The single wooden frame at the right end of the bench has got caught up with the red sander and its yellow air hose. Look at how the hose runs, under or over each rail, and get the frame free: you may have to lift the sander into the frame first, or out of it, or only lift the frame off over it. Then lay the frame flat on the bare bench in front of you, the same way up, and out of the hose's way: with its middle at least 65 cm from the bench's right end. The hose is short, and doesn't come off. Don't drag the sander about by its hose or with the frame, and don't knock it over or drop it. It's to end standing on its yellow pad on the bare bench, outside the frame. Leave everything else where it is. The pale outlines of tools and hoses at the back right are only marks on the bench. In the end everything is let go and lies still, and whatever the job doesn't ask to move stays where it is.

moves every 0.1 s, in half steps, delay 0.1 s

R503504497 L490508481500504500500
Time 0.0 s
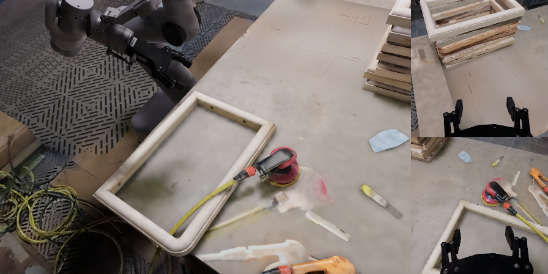C553 R474612384579559485482499402071e379615446 L587582565547558433419499442071e493574643

R509508495499498502500 L479518461500508500500
R512512492498496506500e487474484 L464530434500516500500
R515512489496496505500e482466480 L453540417502520501500
R515520489497494507500 L442548402502524501500
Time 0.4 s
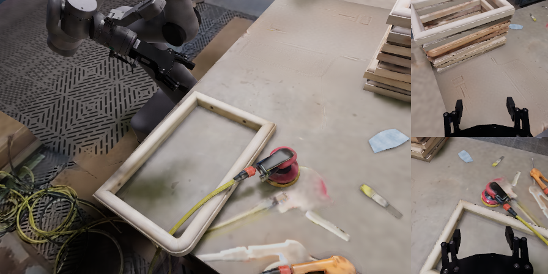C553 R476614382579559485483498401071e378613444 L582586555542558430415499448071e494574643

R518522488499494508500 L438550396503524499500
R523522485496494509500 L434552396502524501500
R528522483494494509500 L429552396502526501500
R530524480494492509500 L429554398504526501500
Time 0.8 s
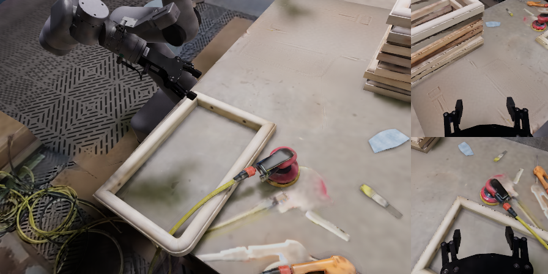C553 R480619380576564487487495401071e378608439 L570596534530559425407500463071e500573642

R530526478494492509500e507464460 L427554398504526501500
R533528477494492510500e508460458 L424556399502526501500
R532532478495490513500 L421556402501528503500
R534528479496490511500 L418556403503528503500
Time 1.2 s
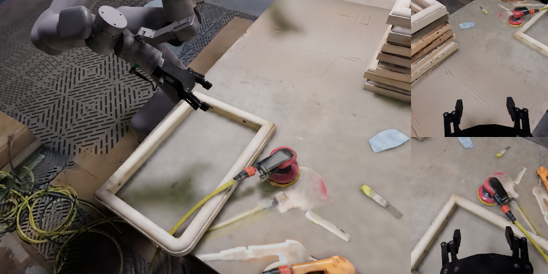C553 R486625376572569489494491401071e380602432 L556607513517559421402502480071e514570637

R533526477494492510500 L417556405504526501500
R534524475494492510500 L415554406504526501500
R536524475494490510500 L412554407503526503500
R535522473494492510500 L413554409501524503500
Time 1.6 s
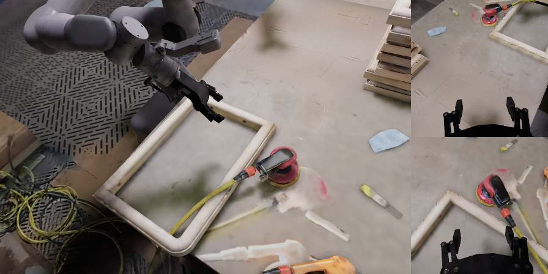C553 R493632372567574492502488401071e385595423 L540617493502561420400502498071e533568623

R535520473494492509500 L414556412501522503500
R537518472493492508500 L412556413504522501500
R538514470493492508500 L412554413504522501500
R541512473493490508500 L409552414502522501500
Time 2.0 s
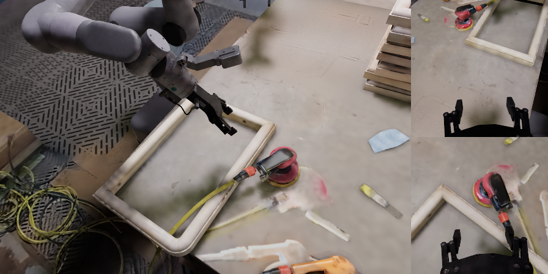C553 R499640367560580493509485402071e393591417 L523628474490561422401501514071e548571601

R545512475493492506500 L409554416502520501500e531548374
R548514478496492505500 L406554417502520501500e515552375
R545518479496490505500 L408552418502520501500
R542518480496492505500 L407550420502520501500
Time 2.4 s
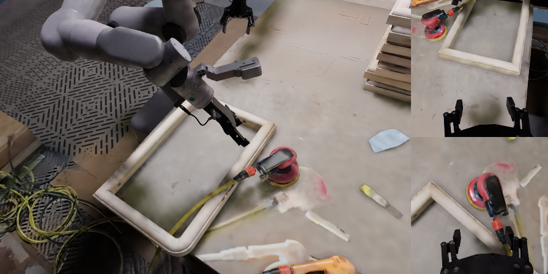C553 R506646362555584493517482403071e404594413 L505638457478562425404501529071e554579575

R539518483497492507500 L405552419502520501500
R536516486498492506500 L404552421502520501500
R536512486497494503500 L403550425502518501500
R529514488498496506500 L402550427502518501500
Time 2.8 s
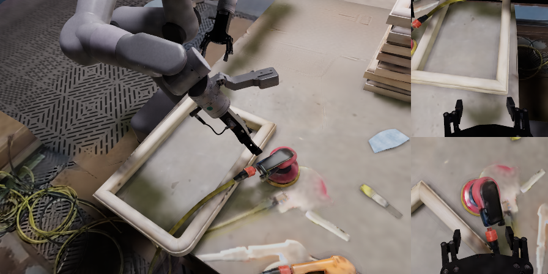C553 R512651358550586494523480405071e415596411 L486648440468563429409501542071e550587550

R525514491498494506500 L400550426502520501500
R523508492499494504500 L412546435502518501500
R519508495e524488494 L422540443502514501500e434540433
R515506495499498502500e517486494 L444530458502510501500e449538456
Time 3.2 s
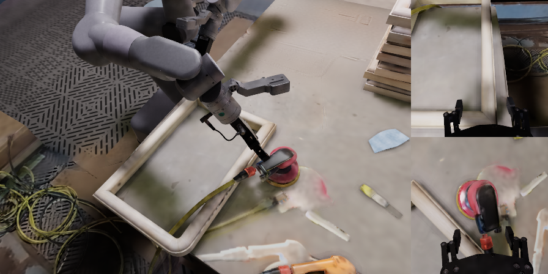C553 R516654356547588495527480406071e423597411 L467658425459563435416501554071e539593531

R508502490 L455520471501506503500
R509498495 L481510484
R506500502 L493504497
hold
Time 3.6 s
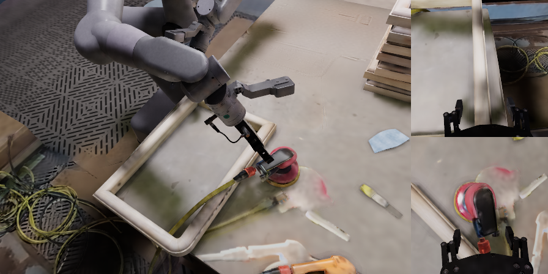C553 R518655355546588494528480406071e426595410 L459661420456563437418500557071e531597525

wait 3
R509514499499496502500 L504518501
R518528498499494502500 L507532505
R526540500501494498500 L509548506503500499492
R529546497 L507556505503502499492
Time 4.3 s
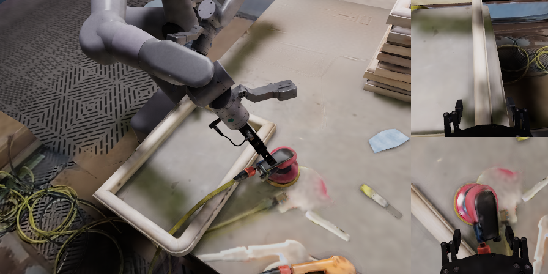C553 R520659355546589495531479407071e429596411 L460665421456564437418500557069e531599526

R527546498 L501552503500500500488e481542510
R528540500 L499548502500500500492e478546513
R522532500 L497538501501498503492
R517526500 L501528498
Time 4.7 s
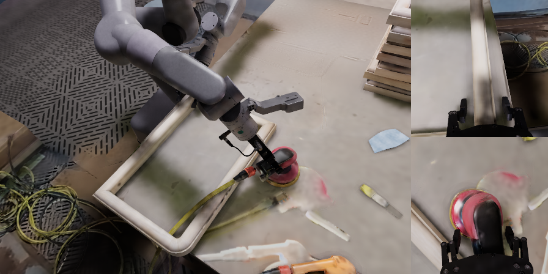C553 R525668354546588496531479407071e437598413 L461676421456564437418500558056e528605527

R509512499500500500460 L496514499500500500460
R504502500500500500460 L498504499500500500460
R502498501500500500460 L498498499500500500460
R500500504502498501460 L498498499500500500466
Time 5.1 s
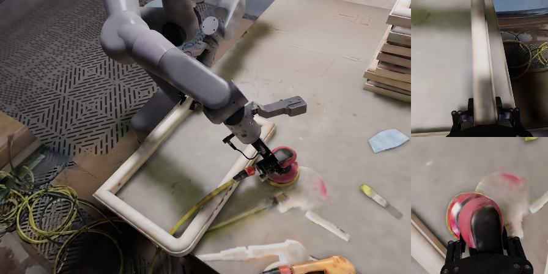C553 R526670353546588495531479407053e440599413 L461678421456564437418500558035e526607527

R500500504500498500460 L498498499500500500466
R502500505500500500460 L499498497500500500466
R502484505
R503468503
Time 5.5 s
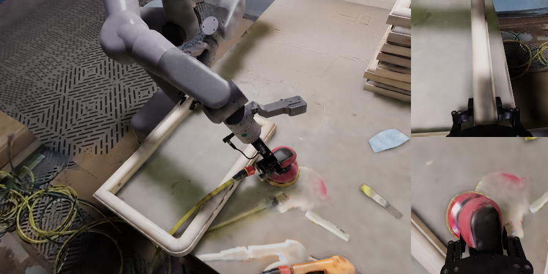C553 R526670354546589495531479407053e439598413 L461678421456564437418500558035e526607527

R504440500
R507414492 Le494516509
R513406490498498495490 Le493520512
R514408493498498495490
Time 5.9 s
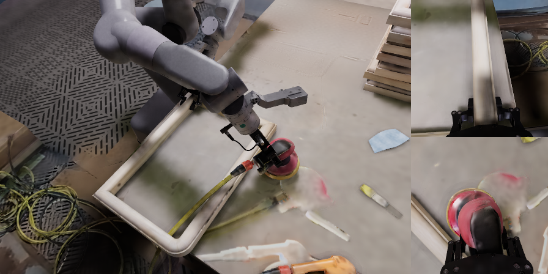C553 R524661355544590497531481407052e436596412 L461678421456564437418501558035e526609528

R515424495498500495490
R515438495496498494490
R514460497498498495490e495478491
R514472497498500495490e496482494
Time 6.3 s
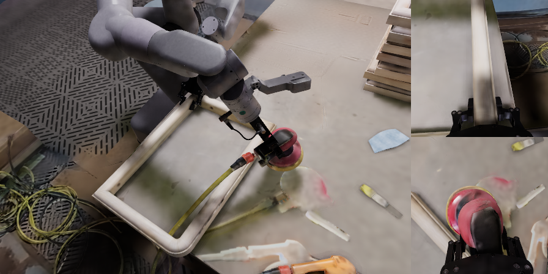C553 R525652355544590496532481407052e435592410 L461678421456564437418500557035e525609528

R511476494498500495490
R512478496499498493490
R512480496499498493490
R512480498
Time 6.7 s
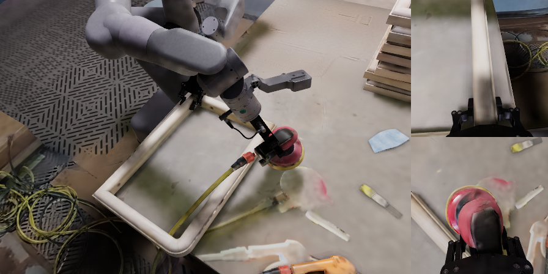C553 R525651354544590496532480407052e435591409 L461678421456564437418500557035e525610529

R511484500
R511484500
R511486500
R511486500
R491486512499492497490
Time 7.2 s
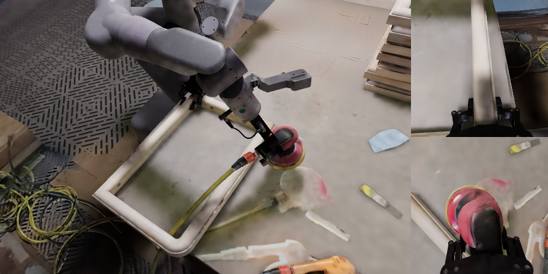C553 R525650354545589496532480407052e433591409 L461678421456564437418500557035e525610529

R471488523498484499490
R444494533498476499490
R424498539497472501490
R410504537496472505490
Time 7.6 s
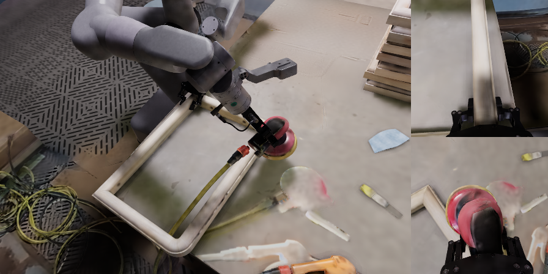C553 R518647363547588504548479415052e422590409 L461678421456564437418500558035e525610529

R404508531493474506490
R400508529493474506490
R402508530493474506460e417454508
R403512526493474506460e426450512
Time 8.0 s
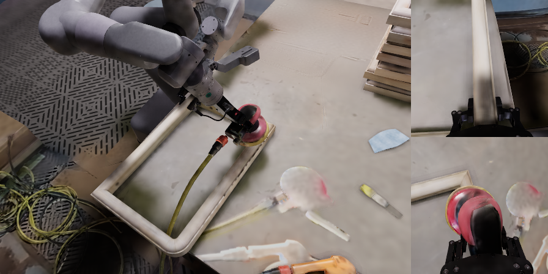C553 R504647372545589511564477427050e408586410 L461678421456564437418500558035e525610529

R404512524493474506460
R423530515490482509490
R439546506486490514490 L504502501
R461568500481496516490 L504504501
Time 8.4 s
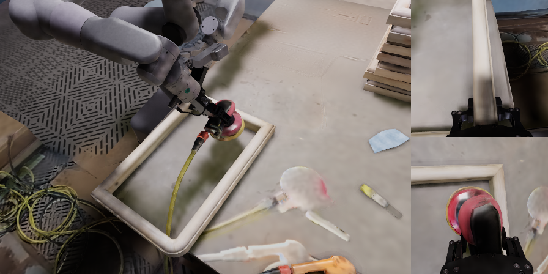C553 R490651379540591514577476441050e397578412 L460678421455564437418500558035e525610529

R477582493479500515490 L504504501
R487568495485502511460 L504504501
R491552496491502507460 L504504501
R493538491494502504460 L504504501
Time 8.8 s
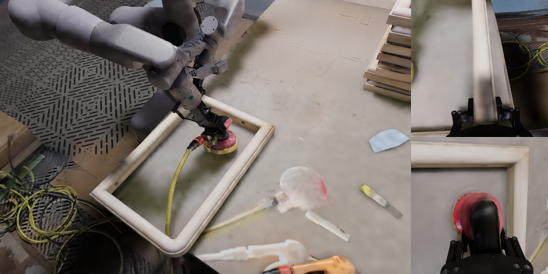C553 R487663380533594504579475444047e396579412 L460678421455564437418500558035e525610529

R485546494498502506490 L504504501
R477542497501502507490 L504504501
R473536504501500509490 L506506502
R472532506501500509490 L506506502
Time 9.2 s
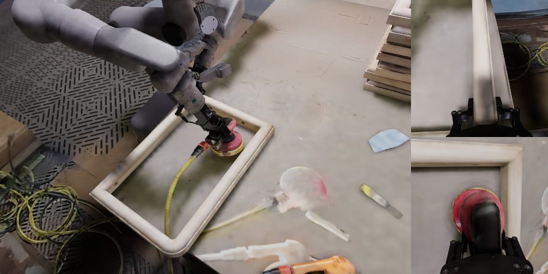C553 R490665378535594501578472444047e397581412 L460678421455563437418500558035e525610529

R472530506503500510490 L506506502
R472530506503500510490 L506506502
R472530506503500510490 L506506502
R472530506503500510490 L506506502
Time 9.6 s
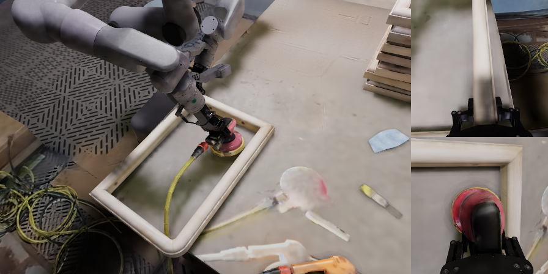C553 R490665378535594501578471444047e398581412 L460677421455563437418500558035e525610529

R471530508503500510490 L506506502
R471530508503500510490 L506506502
R471530508503500510490 L506506502
R470520510507494514490 L506506502
R469510513514486519490 L506506502
R474506516516484519490 L506506502
R481502516517484517490 L506506502
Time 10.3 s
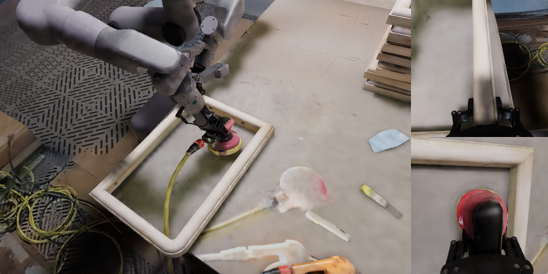C553 R487665379528595510583481448046e400582411 L460677421455563437418500558035e525610529

R483506526516484513490 L506506502
R483512532513486510490 L506506502
R482516529512488509490 L506504502
R480520529511490511490 L504504501
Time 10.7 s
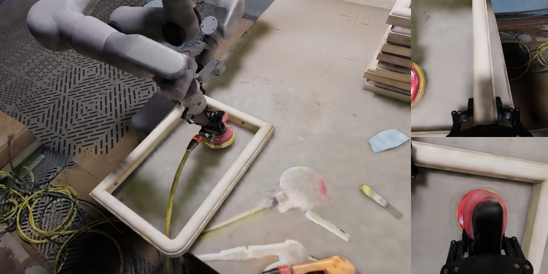C553 R484667386518596523590494457046e404585410 L460678421455564437419500558035e525610529

R486516520506494507490e508492497 L504504500
R491512512e501488496 L504504500
R491508505 L504504500
R500500500500500500490 L504504500
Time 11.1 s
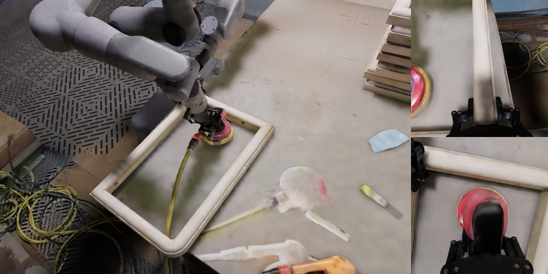C553 R483667389515595527592497460046e405586410 L460678421455564437419500558035e525610529

R500500500 L504502500
hold
R494502498
R495502496
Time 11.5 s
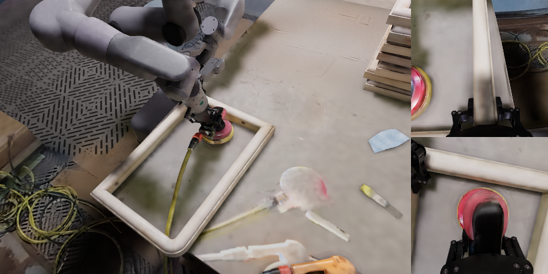C553 R483668390515595528592497461046e405586410 L461678421456564437418500558035e525610529

R495502496
R495500496
R497500497
R497500497
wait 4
R498506495509502499490
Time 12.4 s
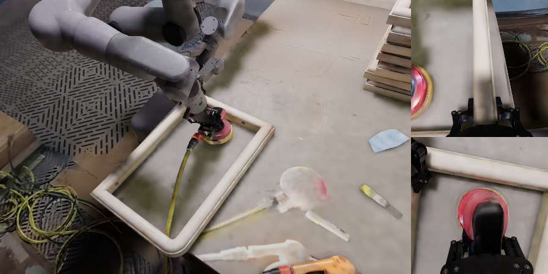C553 R483668390515595527592497460046e405586410 L461678421456564437418500558035e525610529

R497510490517504496490
R496514488517504496490
R496514488514504497490
R497512490507504499490
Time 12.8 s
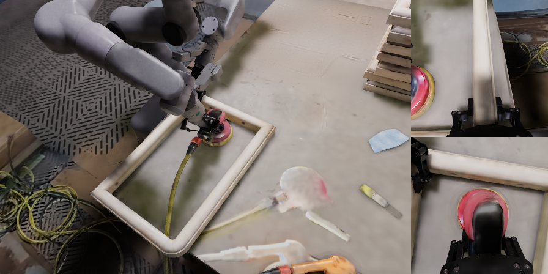C553 R482670388518591537591499458046e408587410 L461678421456564437418500558035e525610529

R501508492
R500506496
R499506497e505492498
R499506497e505492498
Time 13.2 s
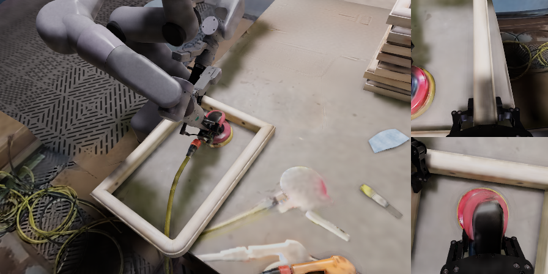C553 R482670388519590539590499457046e409587409 L461678421456564437418500558035e525610529

R497506497
R499506497
R499506497
R497506497
R499506497
R499506497499500502526
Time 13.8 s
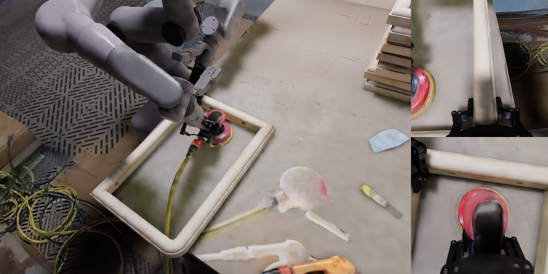C553 R482670388519590539590499457046e409586409 L461678421456564437418500558035e525610529

R499504497499500502526
R498504499499500502522
R498502506502498501506
R494484498e500480496
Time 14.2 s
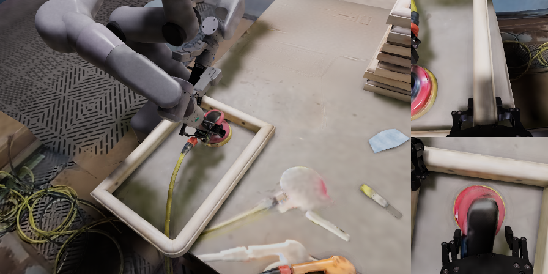C553 R482670387519590538590499457070e409585409 L461678421456564437418500558035e525610529

R490464487e496468494
R484436464
R479422455
R477432439494520498500
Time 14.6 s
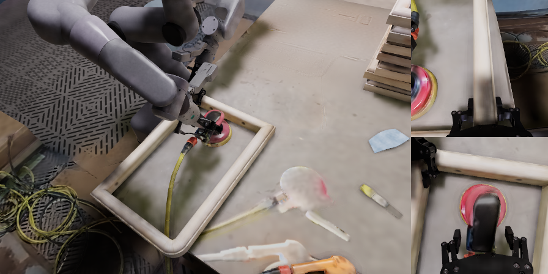C553 R479664385518589541591501458070e409579408 L461678421456564437418500558035e525610529

R476446430491540496500
R458476434495552496500
R449492432497558497500
R443500428499560497500
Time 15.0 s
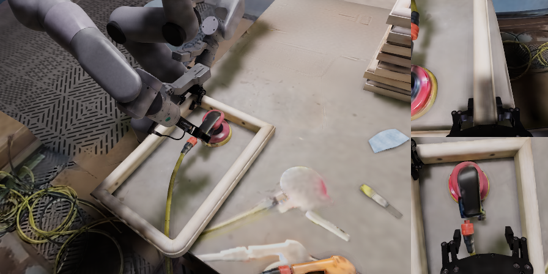C553 R473655371531590529574496432070e402572409 L461678421456564437418500558035e525610529

R445500428497560497500
R439504422496560499500
R435506420499560497500
R434510418499560497500
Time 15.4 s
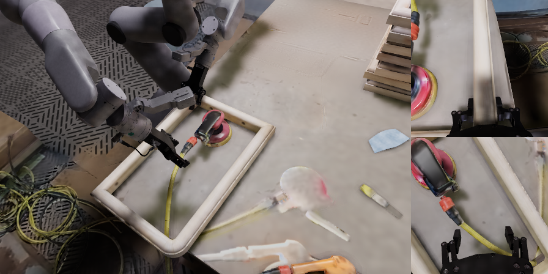C553 R463654354544589510537492407070e393570412 L461678421456564437418500558035e525610529

R433514419498560499500
R437514425498560499500
R440516429499560497500
R440518429499558497500
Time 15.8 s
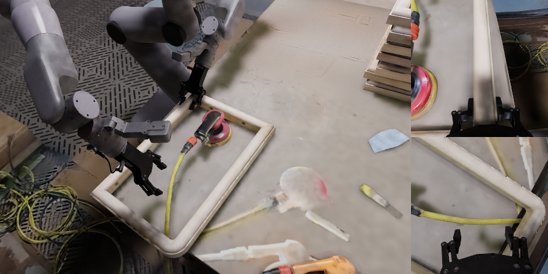C553 R451656337546588487491490401070e390570414 L461678421456564437418500558035e525610529

R436520427498558499500
R444518435498552499500
R456520444498544499500
R469516460500530500500
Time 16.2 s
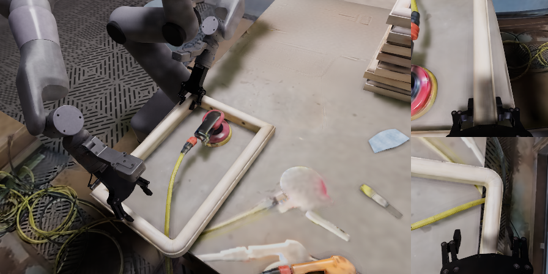C553 R439658321539586467451489413070e391570414 L461678421456564437418500558035e525610529

R478514474500520500500
R491508486500510500500
R496508499
R501506503
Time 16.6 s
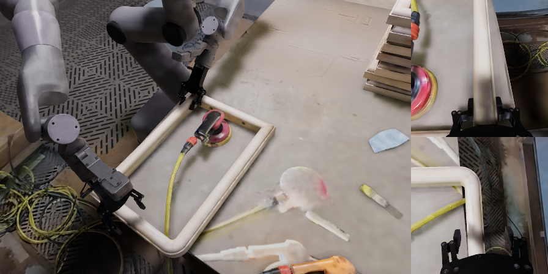C553 R435660315534586462440488421070e393571413 L461678421456564437418500558035e525610529

R502504505
R502504505
R501504503
hold
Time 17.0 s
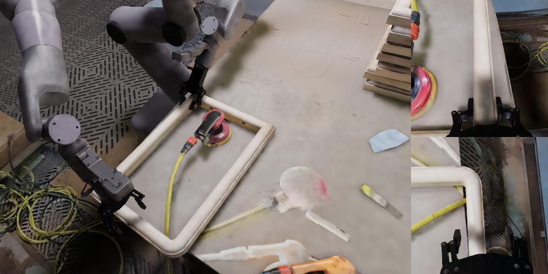C553 R435660316534586462441489420070e393571412 L461678421456564437418500558035e525610529

hold
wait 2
R503522503
R502546505502500501500
R498566506503500503488
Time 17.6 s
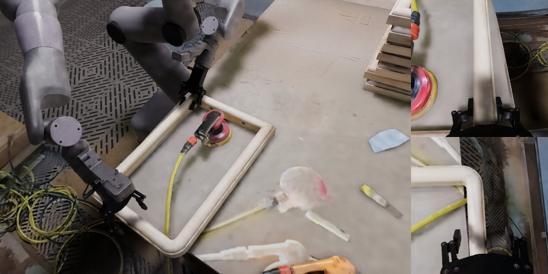C553 R435663316535586462441489420070e395573412 L461678421456564437418500558035e525610529

R497572503501500503488
R496562505501500503487 Le494514509
R494550504501500503493 Le494516509
R497526501499500502460
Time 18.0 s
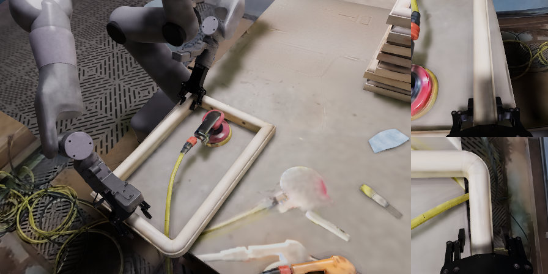C553 R435675317534586463441489420056e400577410 L461678421456564437418500558035e525611529

R497510501501500503460
R498500499500500500460
R497498497500502500464
R497498497500502500464
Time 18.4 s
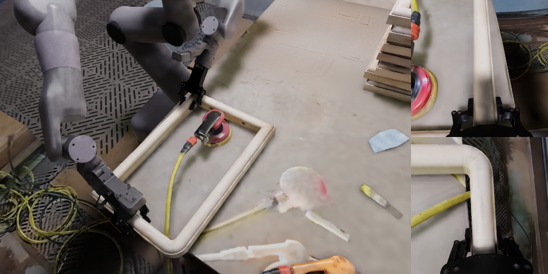C553 R436678317534587464441490420038e402579410 L461678421456564437418500558035e525612530

R497498497498502499464
R498478499 L499480504
R498460499 L500458504
R501428498501500498490 L501422503501502498490
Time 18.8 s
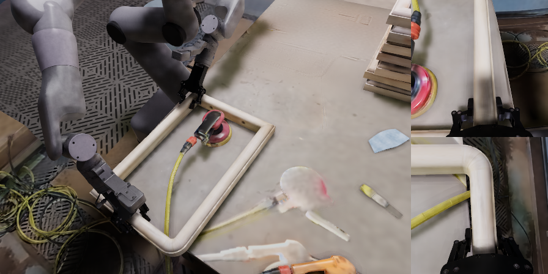C553 R435676318533587464441490420038e400577410 L461676422456564438418499557035e526611530

R502404494 L504398500
R504396491499502493490 L506392496497500497490
R503402493499502493490 L505398498
R500424494498502495490 L503420497497502497490
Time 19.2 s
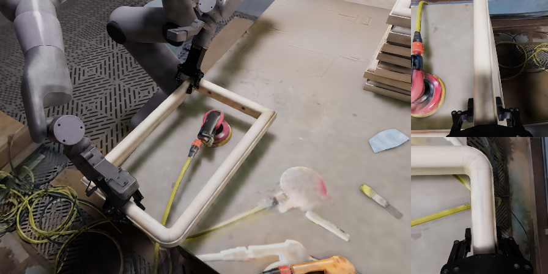C553 R436661319534588466442492419037e393571413 L461659423456566439418498557035e531606530

R501442492 L503440497
R499468493 L499466497e500500500
R499484493 L497484497e496506500
R494494493 L494492500
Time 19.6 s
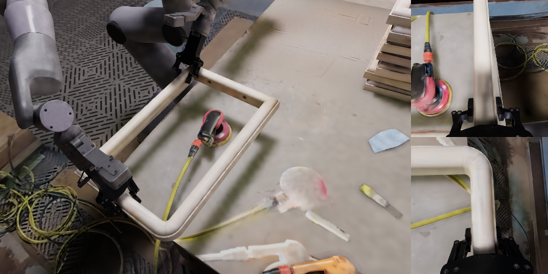C553 R437652319536587466441493419037e389569414 L463650423457567439418500558035e532603530

R496494494 L496492499
R496494494 L496492499
R496494494 L496492499
R496494494 L496494499
R496496494 L496496499
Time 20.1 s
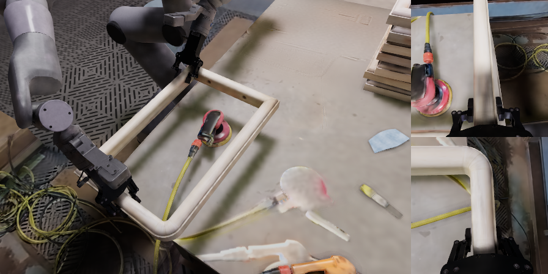C553 R437652319536587466441493419037e389569415 L462650423457567439418500558035e532603531

R498496495 L496496499
R512496513 L510496517
R527496530 L526496536
R549496556 L548498562
R561496574 L561498578
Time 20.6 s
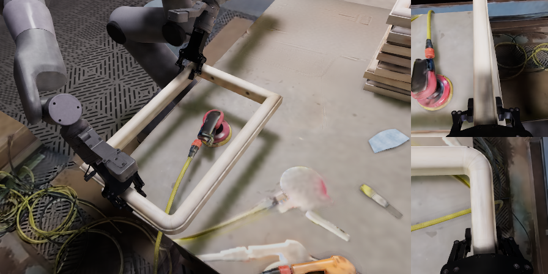C553 R441652324535587466441492420038e386568416 L466649428457566439418500558035e536603536

R572494585 L570498588
R575494588 L574498594501498498490
R578494591 L576500595
R578494591 L578500596
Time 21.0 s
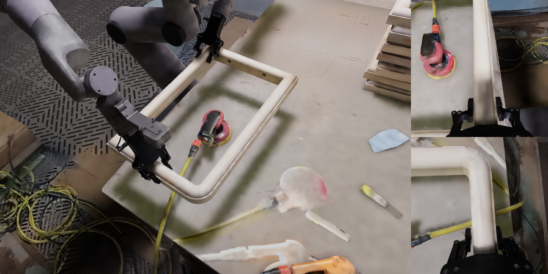C553 R456652343535587466441492420038e381566420 L481649446457566438418500557035e546600556

R578494591 L580500596
R580494592 L578502596
R582496591 L580504596
R584496592 L580504596
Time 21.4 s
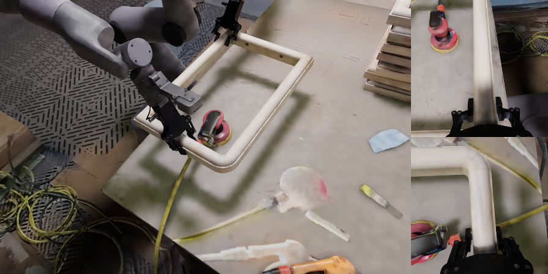C553 R471652362535587466440492420038e382567419 L497649466457566438418500557035e551593580

R584494592499496497490 L580502596
R584494592 L580502596
R586494592 L582504597
R586496592 L581504599
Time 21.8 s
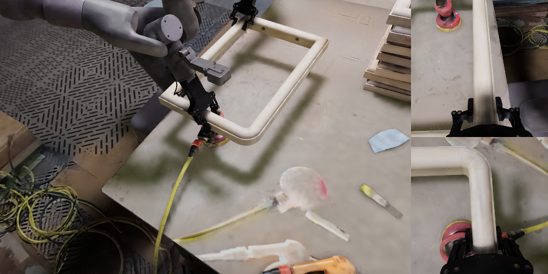C553 R487652382535587466440493420038e389569415 L512648485457566438418501558035e547584602

R588496593 L581506599
R586496592e578552473 L581506599
R584498592e584562479 L580508596
R574516594502498501490 L578512596
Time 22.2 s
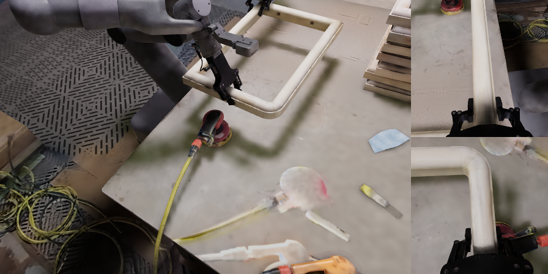C553 R504650400536586465441492420038e403575409 L528648505457566438418502558035e539578617

R558526575 L562526576504496501490
R549532554 L551536557
R530564538 L532566539
R520586525 L523590529
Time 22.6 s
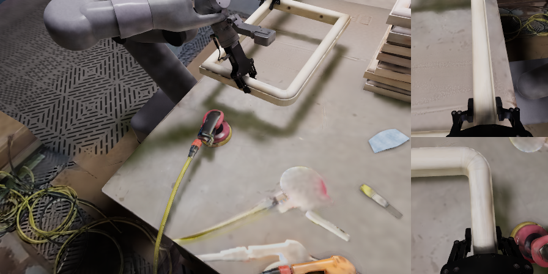C553 R516656414537587466441493419037e418585407 L539654518458566438418501557035e535576621

R505596515 L509596516
R500592506 L503592510
R497570503 L502572505
R497550503 L502552505
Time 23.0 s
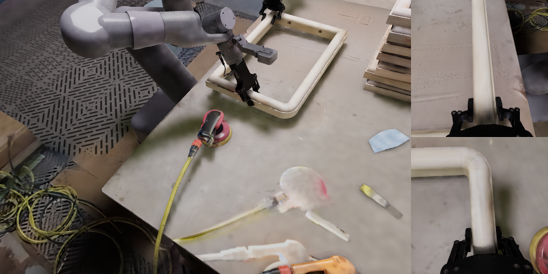C553 R518674416537587466442493419037e423592409 L541671520458566438418501557035e538581617

R499536502 L502538505
R499532502 L502534505
R496522505 L501524507
R496512505 L501514507
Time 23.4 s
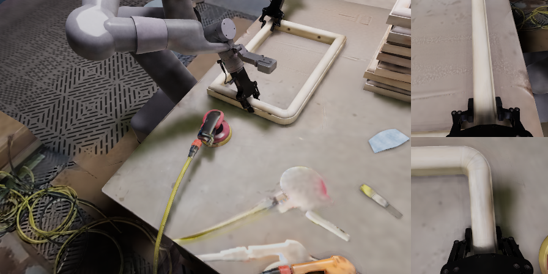C553 R518680416537586466441493419038e424594410 L541678520458566438418501557035e539584614

R496506505 L501508507
R496506505 L502506505
R496506505 L502506505
R496506505 L501506507
R497506503 L502506505
R497504503 L502506505
R497504503 L502506505
R499504504 L502506505
R499504504500498500514 L500506504502498501517
R497502503500498500514 L502504505502498501517
R497502503502500501512 L500504504500498500514
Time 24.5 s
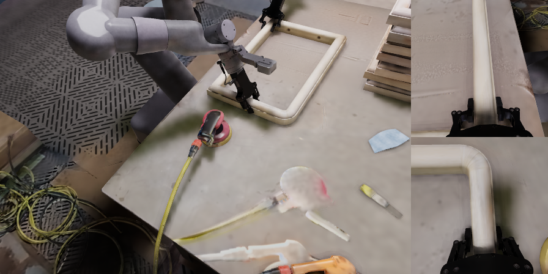C553 R517681416537586465442492419043e424595410 L542679521458566438417500556041e539585614

R505494504 L496496500
R506476502501500498505 L496478500500502500505
R504460501 L496462499
R502436501501500498510 L500436496498500499510
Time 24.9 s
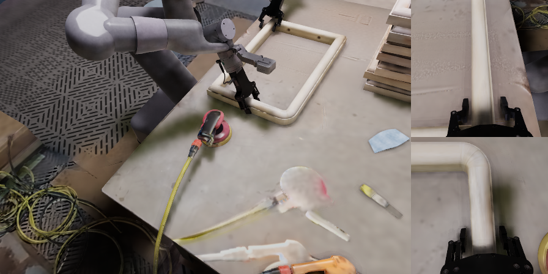C553 R517679416536587466442492419053e424594410 L541677522458567439417500556053e539583616

R499420504501500498508 L496420499498500499508
R498416506499500497511 L493418501498500499511
R493422508499500497507 L488422504498500499507
R493440506499498497507 L488440504496500499507
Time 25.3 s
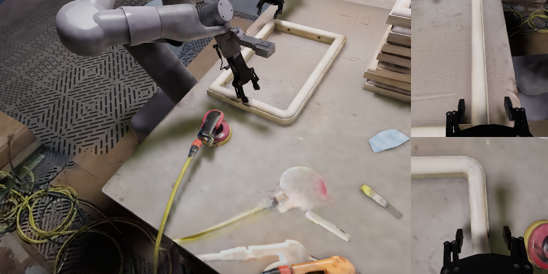C553 R515665417535587466442492419066e421589408 L540663523458567439417499556065e535578621

R497454503 L491456501
R499476504 L494478500
R502490501 L499490497
L499494497
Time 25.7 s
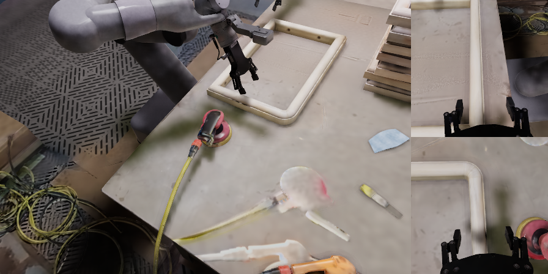C553 R514658418536587465442492419070e419586408 L538656523458566438417500556070e532575625

L499494497
R501496503 L499494497
R501496503 L499496497
hold
hold
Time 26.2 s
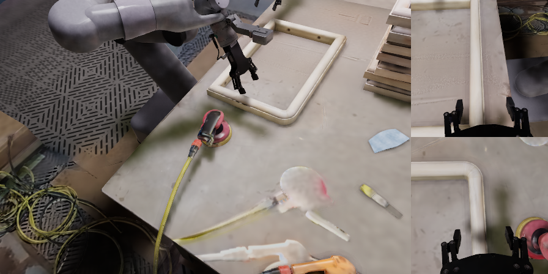C553 R514658418536587465442492419070e419586408 L538656523458566438417500556070e532575625

hold
hold
hold
hold
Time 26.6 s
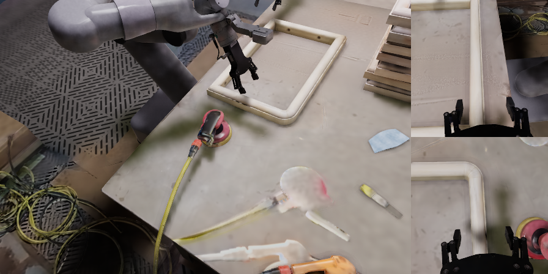C553 R514657418536587466442492419070e419586408 L538655523458566438417500556070e532575625

hold
hold
hold
hold
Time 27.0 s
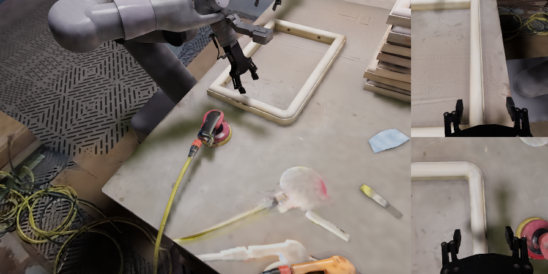C553 R514657418536587466442492419070e419586408 L538655523458566438417500556070e532575625

hold
hold
hold
hold
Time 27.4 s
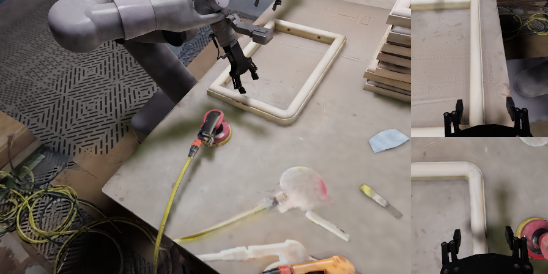C553 R514657418536587466442492419070e419586408 L538655523458566438417500556070e532575625

done
